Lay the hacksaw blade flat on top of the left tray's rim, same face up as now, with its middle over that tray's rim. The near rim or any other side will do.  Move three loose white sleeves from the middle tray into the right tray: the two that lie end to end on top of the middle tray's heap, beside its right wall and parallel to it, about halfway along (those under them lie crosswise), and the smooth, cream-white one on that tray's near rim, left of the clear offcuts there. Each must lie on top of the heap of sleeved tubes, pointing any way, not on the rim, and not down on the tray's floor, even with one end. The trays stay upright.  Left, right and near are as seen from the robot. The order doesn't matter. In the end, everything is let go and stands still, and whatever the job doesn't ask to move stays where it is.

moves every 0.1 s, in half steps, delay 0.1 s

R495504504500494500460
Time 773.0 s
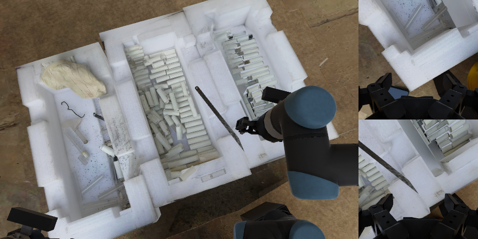C574 R562674288498600504597503475085 L426676218500600500597500477085

R491506509500488500460
R476516521498472499460
R463524533498456499490
R446536549497434496460
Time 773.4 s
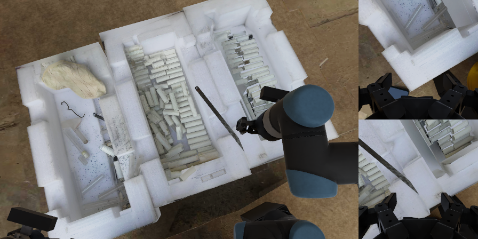C574 R561675289498600504598502480067 L426676218500600500597500477085

R432546562497416496470
R421552572497402496484
R415556578496396495485
R418554573497400496494
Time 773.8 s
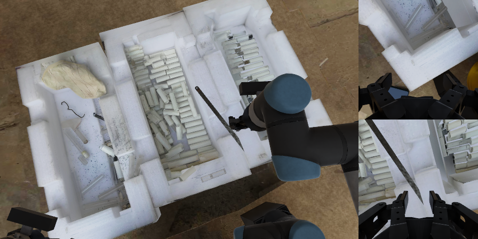C574 R553680296499600502599501511034 L426676218500600500597500477085

R425550567497408496500
R440542552497428496500
R455532540497444496500
R469522525499464497500
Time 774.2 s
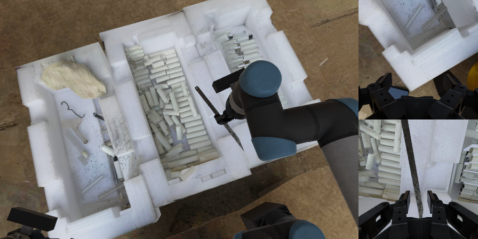C574 R544685304499600501588500547030 L426676218500600500597500477085

R481514515498478499500
R489508508500488500500
R495504504
R497504501
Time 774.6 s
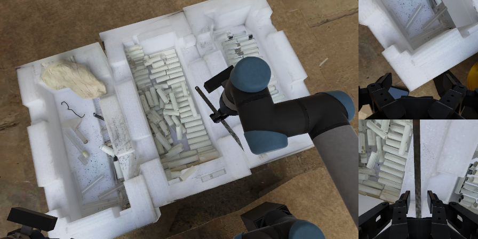C574 R542687306500600500582500557030 L426676218500600500597500477085

hold
hold
hold
hold
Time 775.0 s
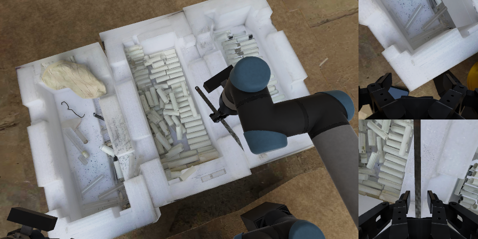C574 R541687306500600501581500558030 L426676218500600500597500477085

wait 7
R500508500
R500518500
R498538499
R498554499
R498556499
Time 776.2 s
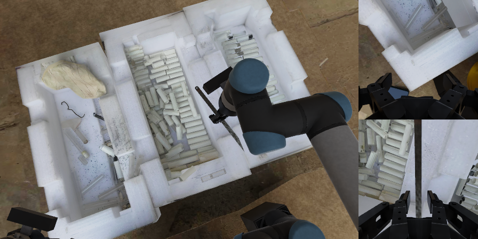C574 R541690306500600500581500558030 L426676218500600500597500477085

R500554500
R500546500
R500540500
R500528500
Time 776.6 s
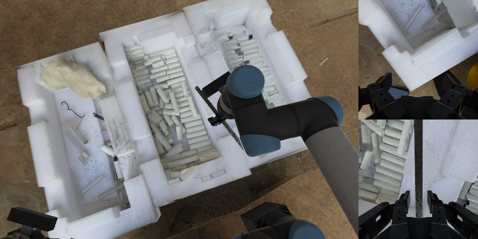C574 R541696306500600500581500558030 L426676218500600500597500477085

R500518500
R500510500
R500504500
R499502502500498500470
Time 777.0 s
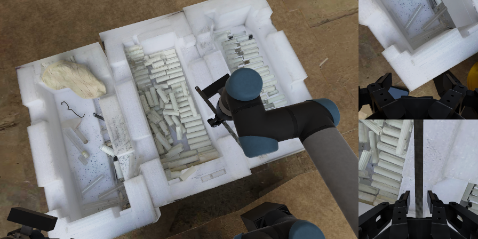C574 R541699306500600500581500558030 L426676218500600500597500477085

R499502502500498500470
R499500502500498500470
hold
R500498500500500500482
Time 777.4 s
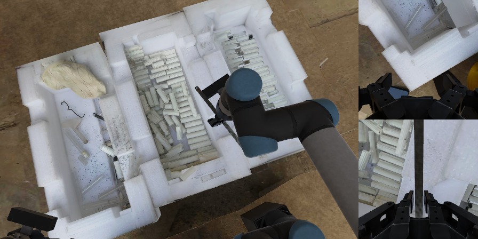C574 R541699306500600500581500559016 L426676218500600500597500477085

R500498500500500500487
R500498500500500500487
R500486500500500500487
R501472498
R488446487500508500490
R478420477500514500490
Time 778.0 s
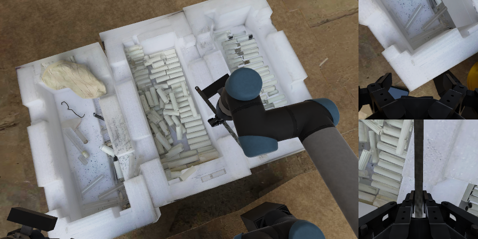C574 R541699306500600500581500559013 L426676218500600500597500477085

R449422449500534500490
R425428423500550500490
R395448393500570500490
R375466371502584501490
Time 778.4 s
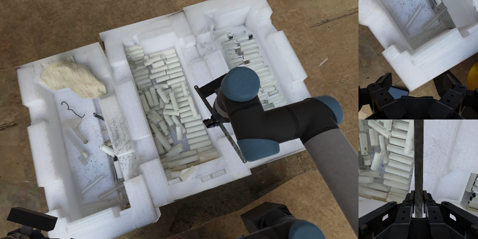C574 R537692302500600499586500552013 L426676218500600500597500477085

R361478355503592499490
R354486347503598499490
R350490340502600501490
R348490340502602501490
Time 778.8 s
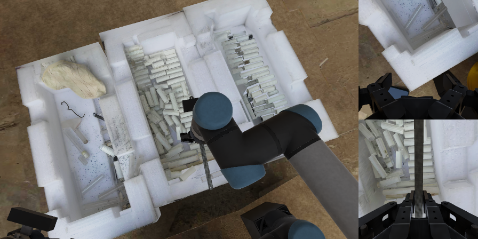C574 R522688287500600499598500519013 L426676218500600500597500477085

R347492339500602500490
R347494339500604500490
R344494339500604500490
R344494339502604501490
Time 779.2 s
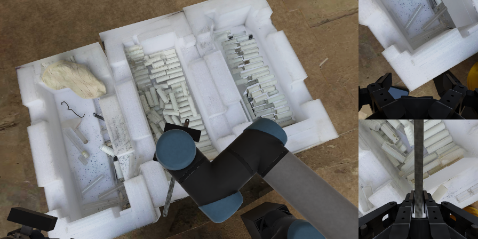C574 R502688265501600499596499472013 L426676218500600500597500477085

R344494339502602501490
R344494339502602501490
R346496340502602501490
R346496340502602501490
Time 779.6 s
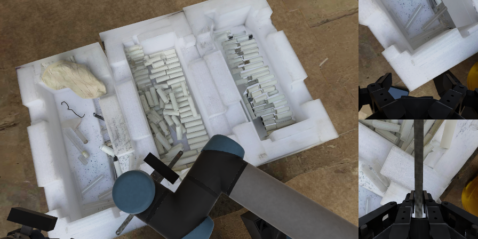C574 R483688246501600499576499435013 L426676218500600500597500477085

R365510359500590500490
R381524376500578500490
R417536413500554500490
R444546442502536501490
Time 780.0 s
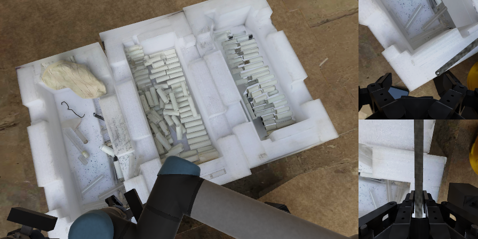C574 R469689230501600499549499413013 L426676218500600500597500477085

R467544468502520501490
R481542484502512501490
R490530493
R495520497
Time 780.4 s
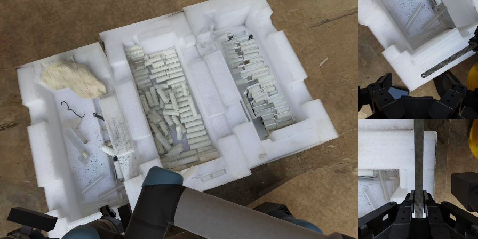C574 R462694223500600500535500406013 L426676218500600500597500477085

R497512501
R499506502
R499502502500500500515
R500498500500500500515
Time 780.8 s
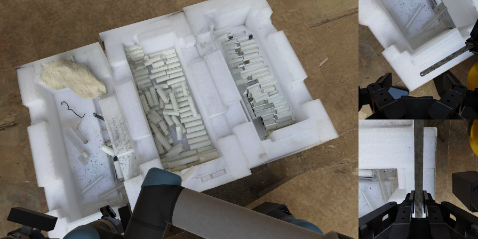C574 R461697223500600500534500406013 L426676218500600500597500477085

R502498501500500500515
R502496501500500500515
R502496501500500500510
hold
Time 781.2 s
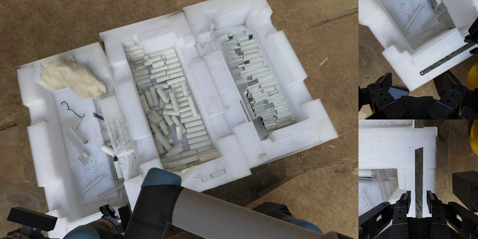C574 R461697223500600500534500406028 L426676218500600500597500477085

hold
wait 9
R501486503
R503474504
R526456520500494500506
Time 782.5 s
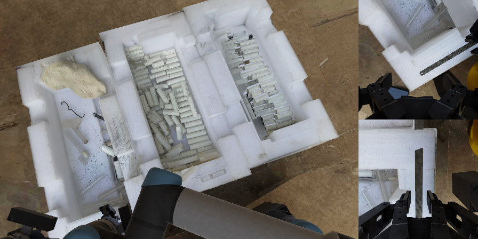C574 R462696223500600500534500406028 L426676218500600500597500477085

R551444537500488500506
R592450567500480500506
R627462594500474500506
R656476613500470500500
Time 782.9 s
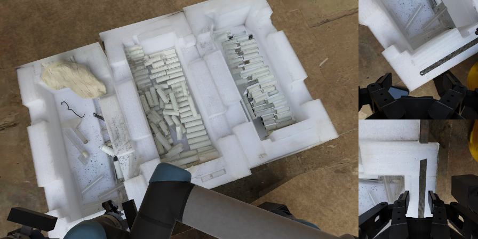C574 R467690227500600500538500407033 L426676218500600500597500477085

R674486625498466499500
R685492630498464499500
R689494632498464499500
R681496626498466499500
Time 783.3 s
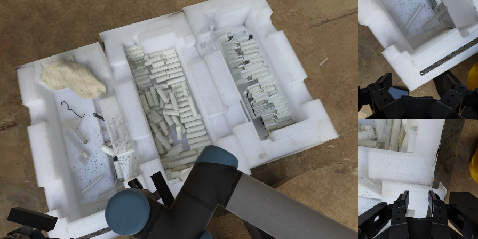C574 R483687241500600500548500412034 L426676218500600500597500477085

R669498618498468499500
R637500592498474499500
R606502570498480499500
R570504543498486499500
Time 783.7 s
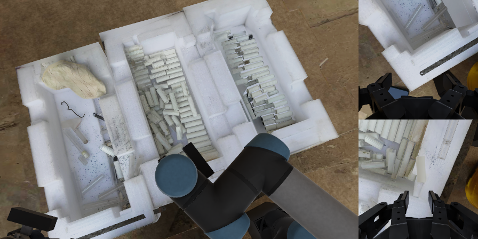C574 R506685257500600500561500421034 L426676218500600500597500477085

R542504524498492499500
R522506509
R512506504
R505506498
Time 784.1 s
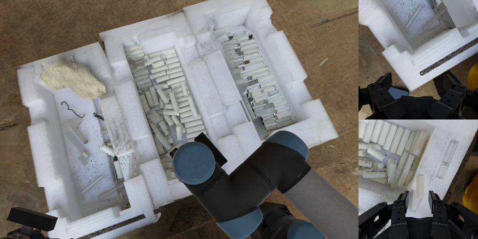C574 R512685262500600500565500424034 L426676218500600500597500477085

R504506497
R502506496
R502506496
R501504498
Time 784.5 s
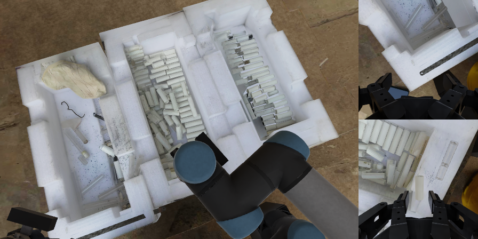C574 R513685262500600500565500424034 L426676218500600500597500477085

hold
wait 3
R499508502
R499518502
R500536500502502501500
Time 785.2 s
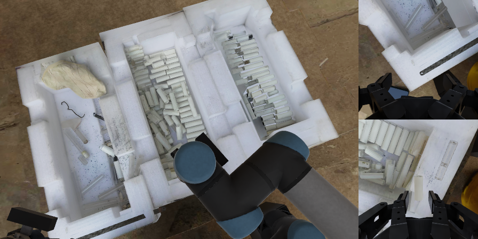C574 R513686261500600499565499424034 L426676218500600500597500477085

R500554500
R500556500
R500554500
R500548500
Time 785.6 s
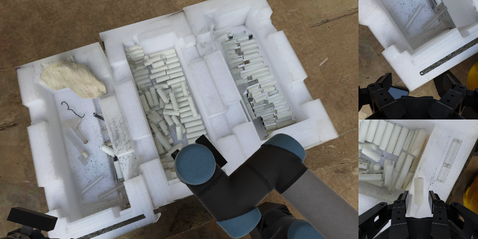C574 R513691261500600500564500423034 L426676218500600500597500477085

R500542500
R500530500
R500520500
R500512500
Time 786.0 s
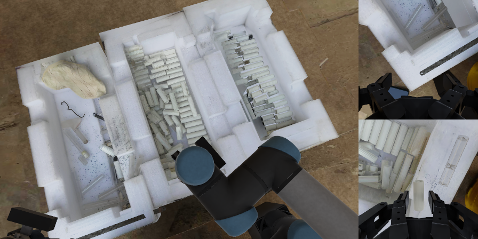C574 R513696261499600500564500423034 L426676218500600500597500477085

R500508500
R499504502499500497466
R499502502501500498466
R500500500500500500466
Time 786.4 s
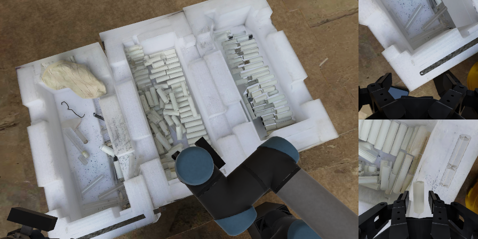C574 R513697261500600500564500423034 L426676218500600500597500477085

R498498499
R498496499500500500478
R498498499500500500482
R498498499500500500482
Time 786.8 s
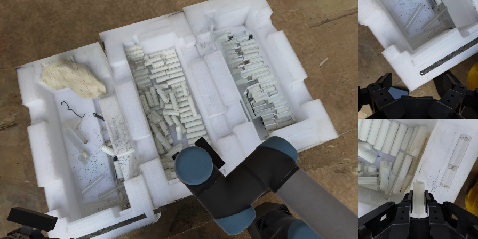C574 R513698261500600500564500423018 L426676218500600500597500477085

R499484502500500500482
R501470503
R511446522500502500490
R523426539
R548434578500508500490
R570446614500512500490
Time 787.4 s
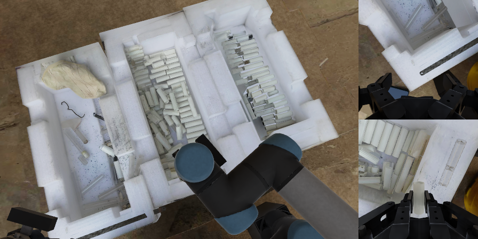C574 R513694262500600500564499423018 L426676218500600500597500477085

R591466647500516500490
R606480671500518500490
R617492685500518500490
R623498695500518500490
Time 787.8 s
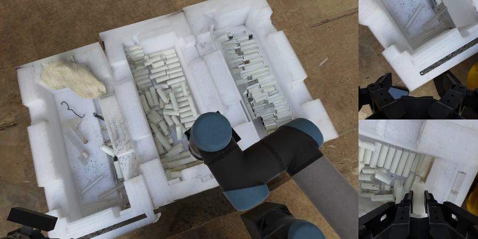C574 R523687279500600500559499419018 L426676218500600500597500477085

R625502699500518500490
R627502700502518501490
R627504700502520501490
R627504700502520501490
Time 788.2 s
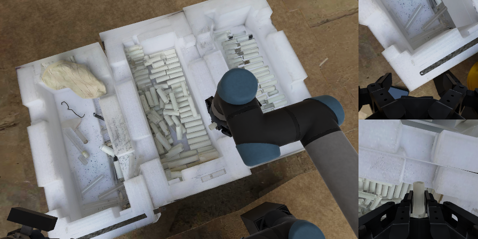C574 R537687302500600499553499415018 L426676218500600500597500477085

R626504701500520500490
R626504701500520500490
R628504702500520500490
R628504702500520500490
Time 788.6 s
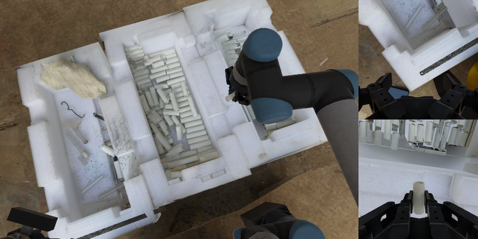C574 R552688326500600500546500411018 L426676218500600500597500477085

R624514696500518500490
R623522691500518500490
R606556662500516500490
R590586636500514500490
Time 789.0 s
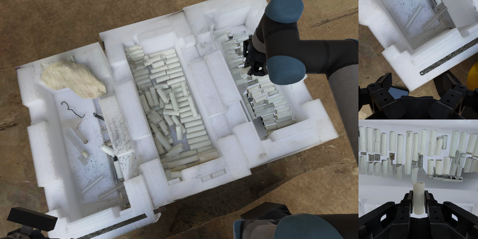C574 R566689349500600500539500408018 L426676218500600500597500477085

R565620594500510500490
R543644560
R525634535
R516618517
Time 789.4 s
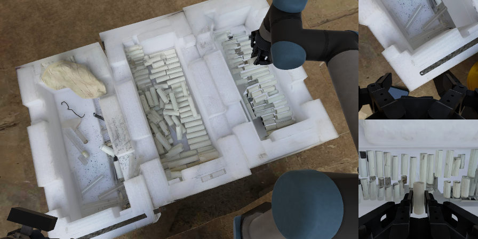C574 R574701363500600500535500406018 L426676218500600500597500477085

R510592507
R508572502
R505550498
R505532498
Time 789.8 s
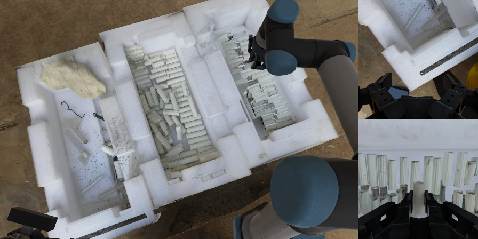C574 R575712364500600500534500406018 L426676218500600500597500477085

R505520498
R505512498
R505508498500500500514
R505506498500500500506
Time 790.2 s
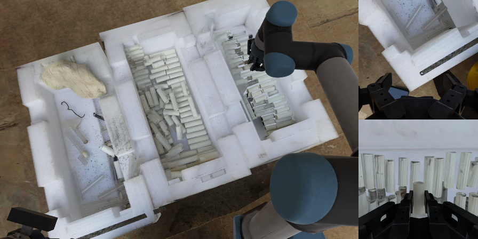C574 R575715364500600500534500406018 L426676218500600500597500477085

R505506498500500500506
R504504497500500500506
hold
hold
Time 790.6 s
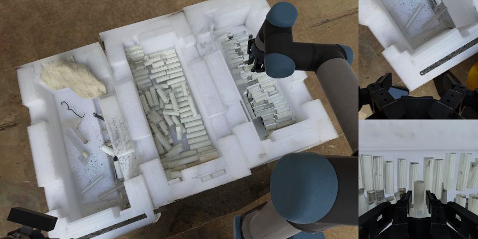C574 R576716364500600500534500406024 L426676218500600500597500477085

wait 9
R499484502
R499470502
R499430502
R499394502
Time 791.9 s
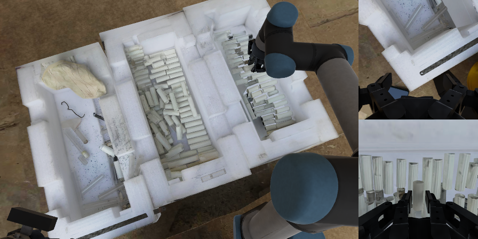C574 R576715364500600500534500406024 L426676218500600500597500477085

R488364494498492499500
R476344485497484496500
R443362462496462491500
R413384442492442485500
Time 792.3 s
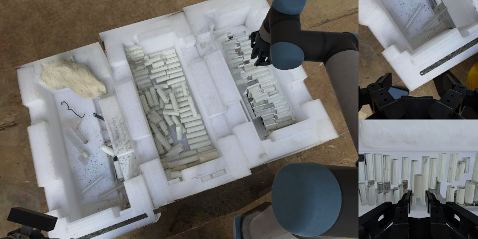C574 R575703364500600499536499407024 L426676218500600500597500477085

R376422417490418479500
R349450400489400474500
R331472387486388470500
R320484381484380469500
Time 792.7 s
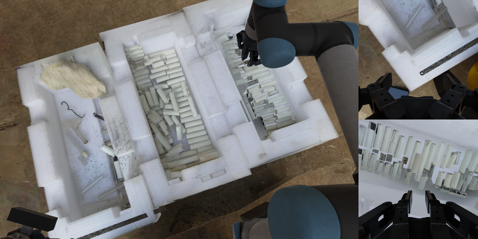C574 R561690355509600497562492422024 L426676218500600500597500477085

R314492376484376469500
R313496373483374467500
R313500373483374467500
R315504374483376467500
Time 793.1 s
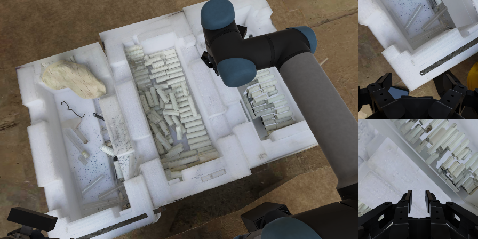C574 R539688341523597499590478463024 L426676218500600500597500477085

R339528389485390472500
R360554404488404476500
R400588431491430482500
R434620453493450487500
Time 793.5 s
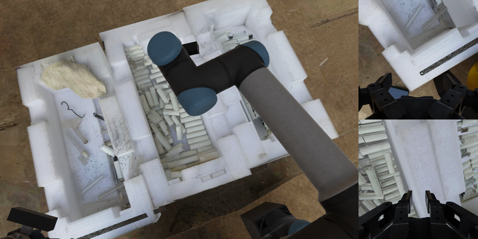C574 R519690327533594506594466508024 L426676218500600500597500477085

R464616473496470491500
R483606485496484494500
R494576490497492496500
R498550495
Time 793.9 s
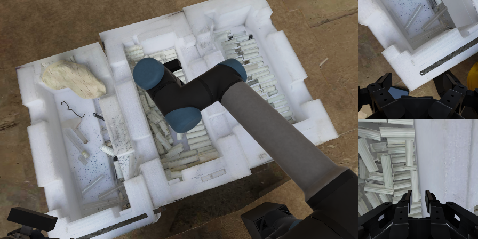C574 R513701323536593510590463523024 L426676218500600500597500477085

R500530496
R499518497
R499512497
R499510497
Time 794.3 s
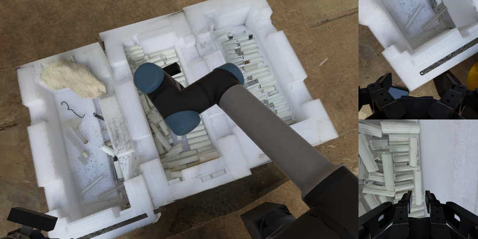C574 R513706323536593510589462524024 L426676218500600500597500477085

R501508498
R500506500
hold
hold
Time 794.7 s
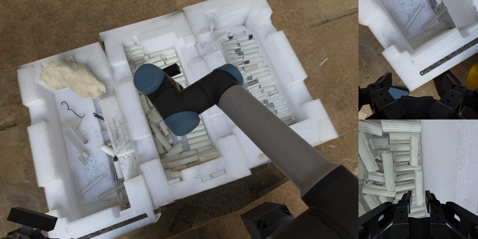C574 R513708322536593510589462525024 L426676218500600500597500477085

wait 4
R504506500
R508516497500496500500
R516534499
R522548500
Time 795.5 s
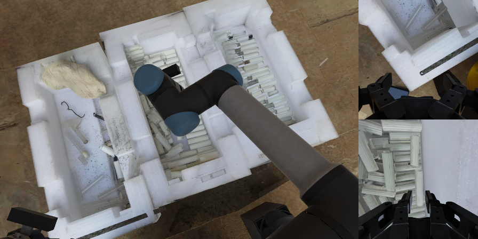C574 R513709322537593510589462526024 L426676218500600500597500477085

R523550503
R522550505
R520544506
R518538505
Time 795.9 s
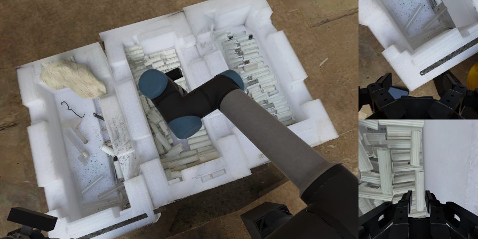C574 R515714322536593511589462527024 L426676218500600500597500477085

R513528505
R512518504
R508512502
R505506503
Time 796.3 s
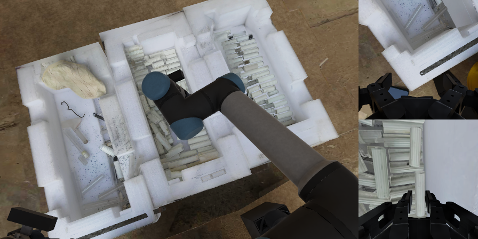C574 R516717323536593511589462527024 L426676218500600500597500477085

R505504503
R504502502
R504502502500500500476
R504502502500500500476
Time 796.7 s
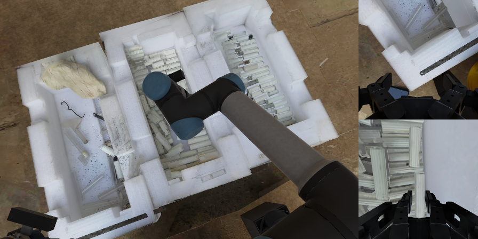C574 R517718323536593511589462527024 L426676218500600500597500477085

R502502501500500500476
hold
R500500500500500500484
R501500498500500500484
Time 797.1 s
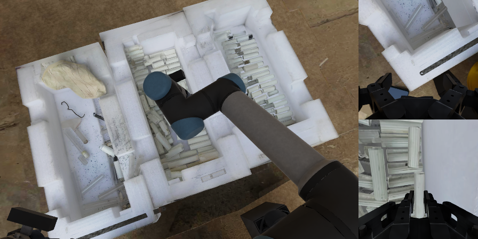C574 R517718323536593511589462527016 L426676218500600500597500477085

R496490498500500500484
R491478495
R483442494
R473408491
R472366493
R476338494
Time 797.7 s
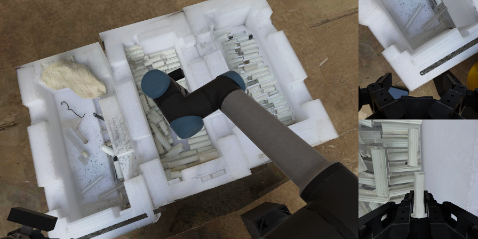C574 R516714323537592510588462527016 L426676218500600500597500477085

R503340504501498503490
R529352513
R577386530501498507490
R619418545501496507490
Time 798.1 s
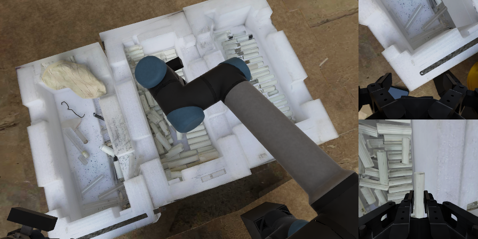C574 R516699323537592510588462527016 L426676218500600500597500477085

R652446558500496509490
R677466568500496509490
R690480572499496511490
R696486573499494511490
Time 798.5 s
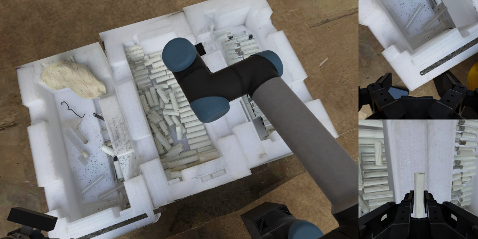C574 R533690330534594510589465529016 L426676218500600500597500477085

R701490573499494511490
R701492573497494510490
R697504571498494508490
R693516571498496508490
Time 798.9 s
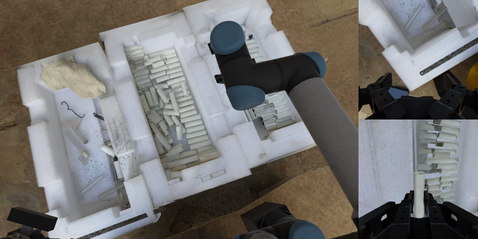C574 R557689339530595509590469531016 L426676218500600500597500477085

R672554563499496506490
R652586555501496507490
R616614541
R587630531
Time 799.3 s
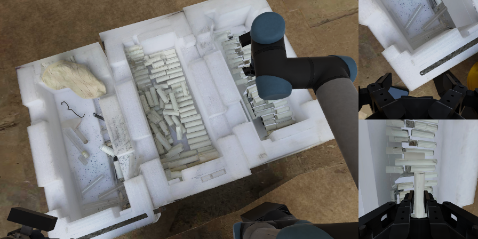C574 R578695347527596509590471533016 L426676218500600500597500477085

R557616520
R537598515
R522574509
R515556505
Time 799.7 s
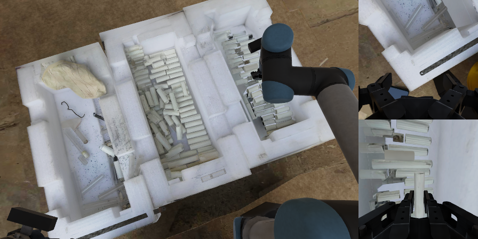C574 R587709350526596510590472533016 L426676218500600500597500477085

R509536505
R505522503
R501512503
R499504502
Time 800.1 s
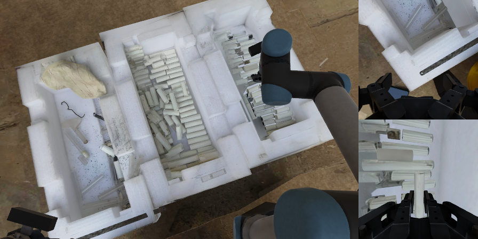C574 R589714351526596510590472533016 L426676218500600500597500477085

R497500501500500500514
R497498501500500500508
R497498501500500500508
R497498501500500500508
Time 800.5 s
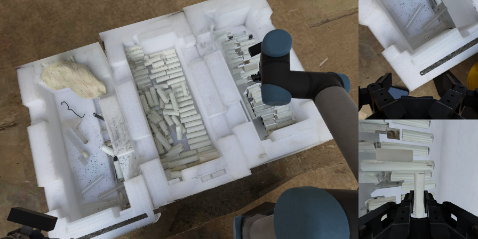C574 R589715351526596510590472533018 L426676218500600500597500477085

hold
hold
hold
hold
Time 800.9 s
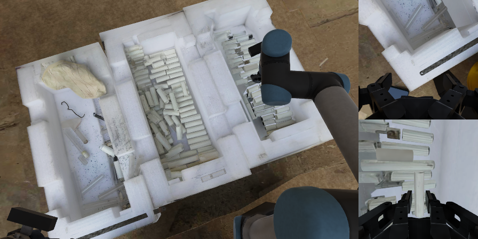C574 R589715351526596510590473533024 L426676218500600500597500477085

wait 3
R496486498
R495474497
R484436492
R474400489
R452368484
R433346482501502498500
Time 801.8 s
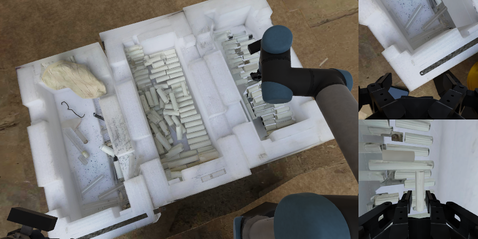C574 R587709350526596509590473534024 L426676218500600500597500477085

R395362478
R362384475502506496500
R329420474502506496500
R305450472503508495500
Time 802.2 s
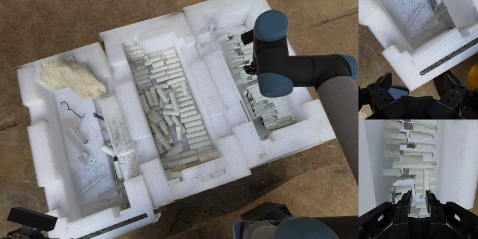C574 R578695348526596509590472533024 L426676218500600500597500477085

R289472473503508495500
R282486474503508495500
R277494474503510495500
R276496473502510496500
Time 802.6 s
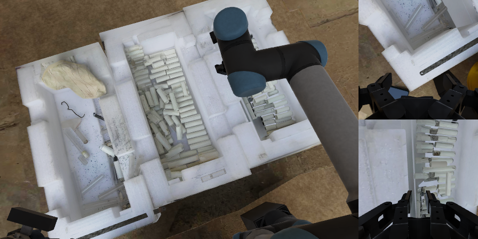C574 R551688345528595509591470529024 L426676218500600500597500477085

R277502474502510496500
R280504473500508496500
R305528477500508496500
R333552480500506496500
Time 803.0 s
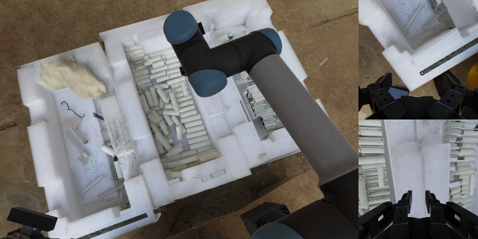C574 R527688343530595508591469526024 L426676218500600500597500477085

R381586486
R421616491
R457612496
R479600498
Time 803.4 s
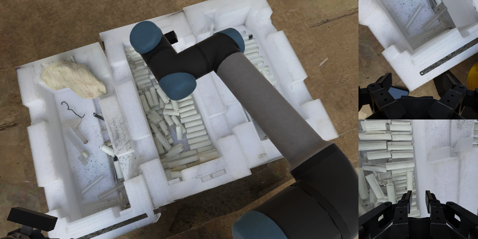C574 R508695341531595508592468524024 L426676218500600500597500477085

R492570498
R499546497
R501526498
R503516499
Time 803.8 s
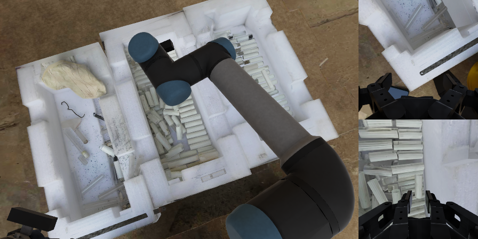C574 R506705340531595508592468523024 L426676218500600500597500477085

R503510499
R503508499
R503506499
R503504499
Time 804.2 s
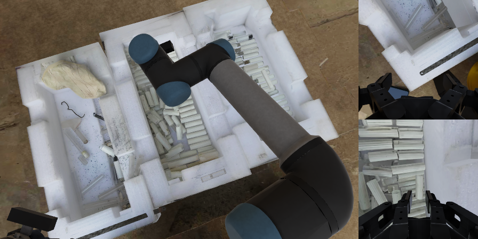C574 R506707340532595508592467523024 L426676218500600500597500477085

hold
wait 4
R504508502
R508518502501502498500
R514536503
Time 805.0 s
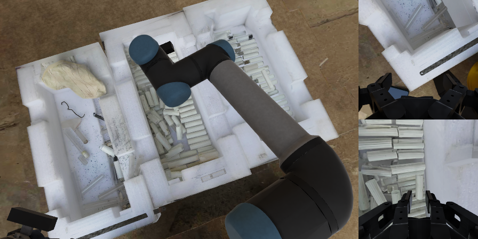C574 R506708340532594508591467524024 L426676218500600500597500477085

R520552506
R521554506
R521552506
R518546505
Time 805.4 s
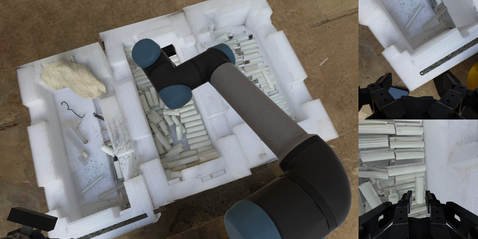C574 R508713341533594508591466523024 L426676218500600500597500477085

R516538504
R512528504
R508518502
R505510503
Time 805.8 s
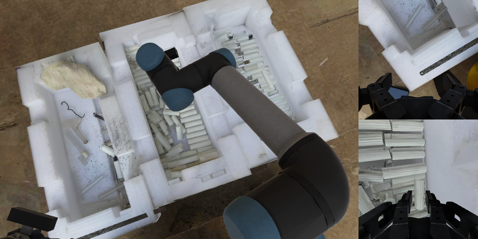C574 R509718341533594508591466523024 L426676218500600500597500477085

R504506502
R504504502
hold
R502502501500500500476
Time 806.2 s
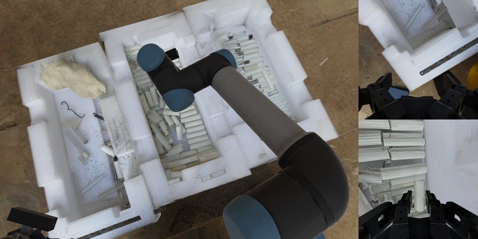C574 R510718341533594508591466523024 L426676218500600500597500477085

R502502501500500500476
R502502501500500500476
hold
R502500501500500500484
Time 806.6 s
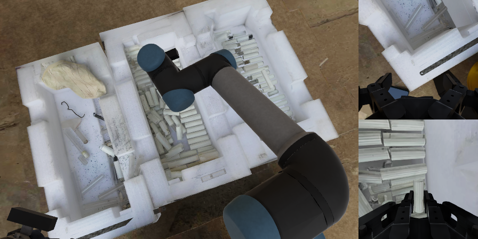C574 R510719341533594508591466523016 L426676218500600500597500477085

R502500501500500500484
R502500501500500500484
hold
R496488498
R492474498
R484438496
R476400494
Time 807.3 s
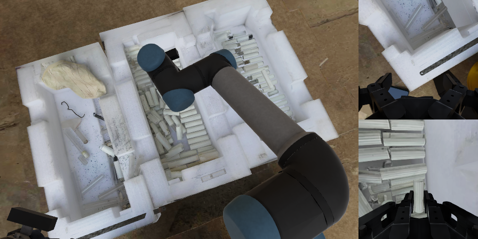C574 R510718341533594508591466523016 L426676218500600500597500477085

R477360497
R480332499
R506338514
R530350529
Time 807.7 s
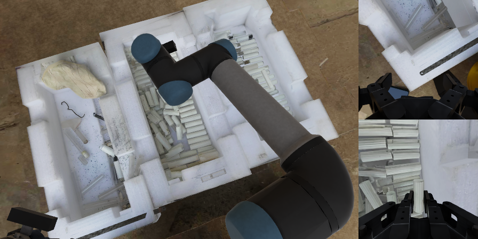C574 R508708341533594507591466523016 L426676218500600500597500477085

R574386558501496503490
R611418581502494505490
R642446604502492505490
R661464616501490507490
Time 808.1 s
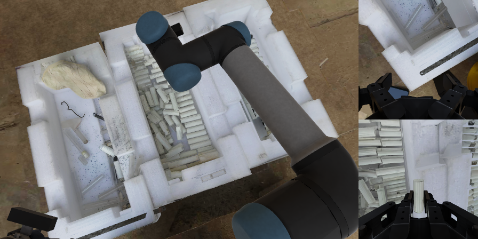C574 R515692347533594507591467524016 L426676218500600500597500477085

R672476624501490507490
R678484627499490506490
R680488628499490506490
R681490629499490506490
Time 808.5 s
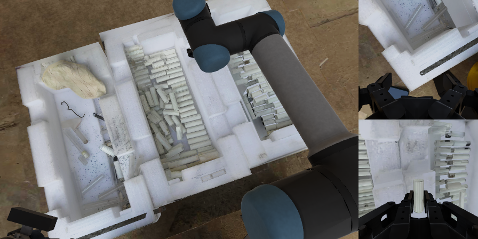C574 R535690362530595508591469528016 L426676218500600500597500477085

R676504626500492504490
R673518622500492504490
R653556605500494504490
R636592590500494504490
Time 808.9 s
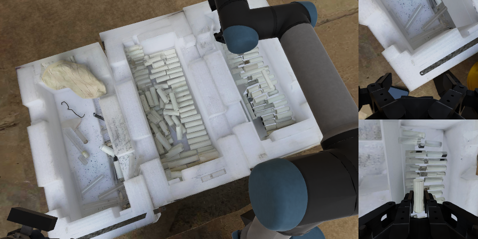C574 R557691377528596508590471531016 L426676218500600500597500477085

R605620567
R579638547
R554624530
R537604519
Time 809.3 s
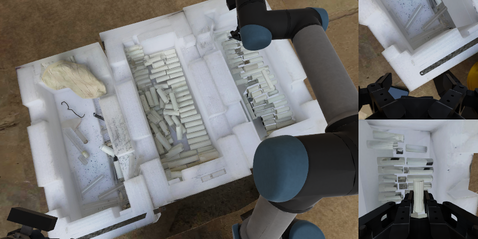C574 R571704386526596509590472533016 L426676218500600500597500477085

R524578510
R515558505
R509538505
R504522502
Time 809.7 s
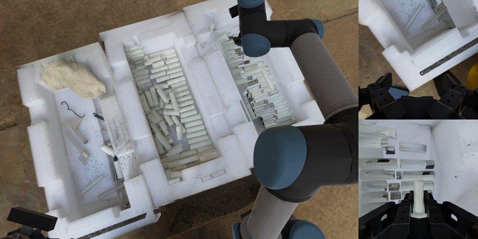C574 R575714387526596509590472533016 L426676218500600500597500477085

R501512503
R499504502
R497502501502500501514
R497500501502500501507
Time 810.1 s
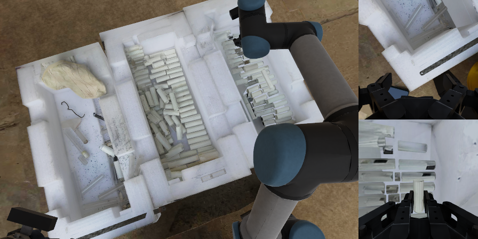C574 R575717388526596509590472533016 L426676218500600500597500477085

R498498499502500501507
R498498499500500500507
R498496499
R498496499
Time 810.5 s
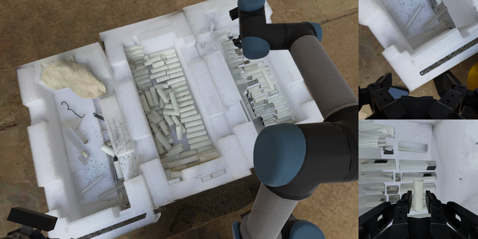C574 R575717388526596509590472533024 L426676218500600500597500477085

R498496499
R499494502
R499494502
R499494502
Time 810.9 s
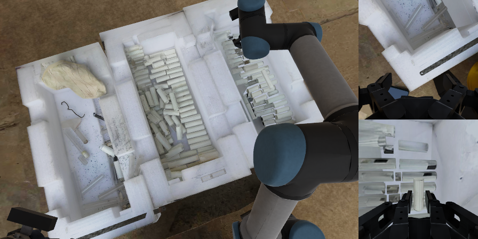C574 R575717387526596509590473533023 L426676218500600500597500477085

R499496502
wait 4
R496488498
R495480497
R487450495
R479424492
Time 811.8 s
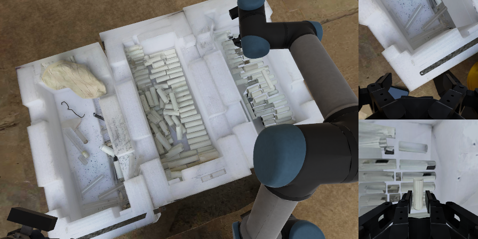C574 R575715387526596509590472533023 L426676218500600500597500477085

R470386489500500500540
R463358485500500500540
R461350484500500500540
R461352484500500500540
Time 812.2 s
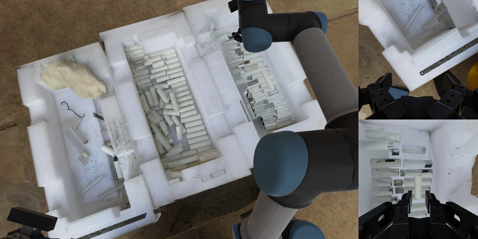C574 R572706387526596509590472533023 L426676218500600500597500477085

R467380485500500500540
R474406489500500500536
R484440492500500500523
R491464495500500500521
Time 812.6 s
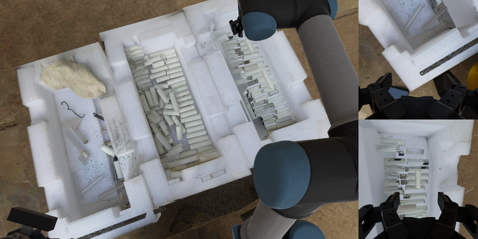C574 R567688385526596510590472533068 L426676218500600500597500477085

R495482497500500500513
R498492499
hold
hold
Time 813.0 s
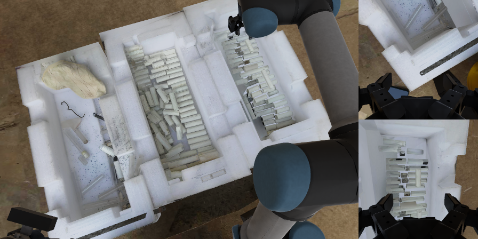C574 R567685385526596510590472533085 L426676218500600500597500477085

hold
hold
hold
hold
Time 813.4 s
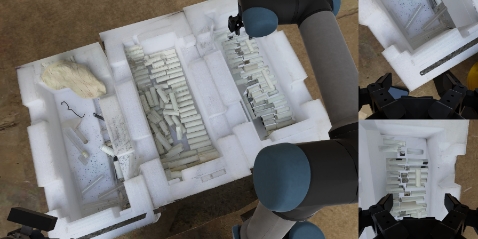C574 R567685385526596510590472533085 L426676218500600500597500477085

hold
hold
hold
hold
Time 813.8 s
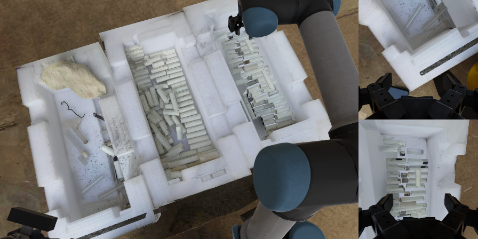C574 R567685385526596510590472533085 L426676218500600500597500477085

hold
hold
hold
hold
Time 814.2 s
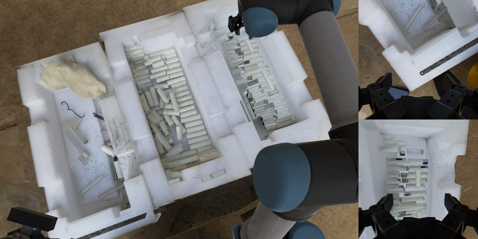C574 R567685385526596510590472533085 L426676218500600500597500477085

done
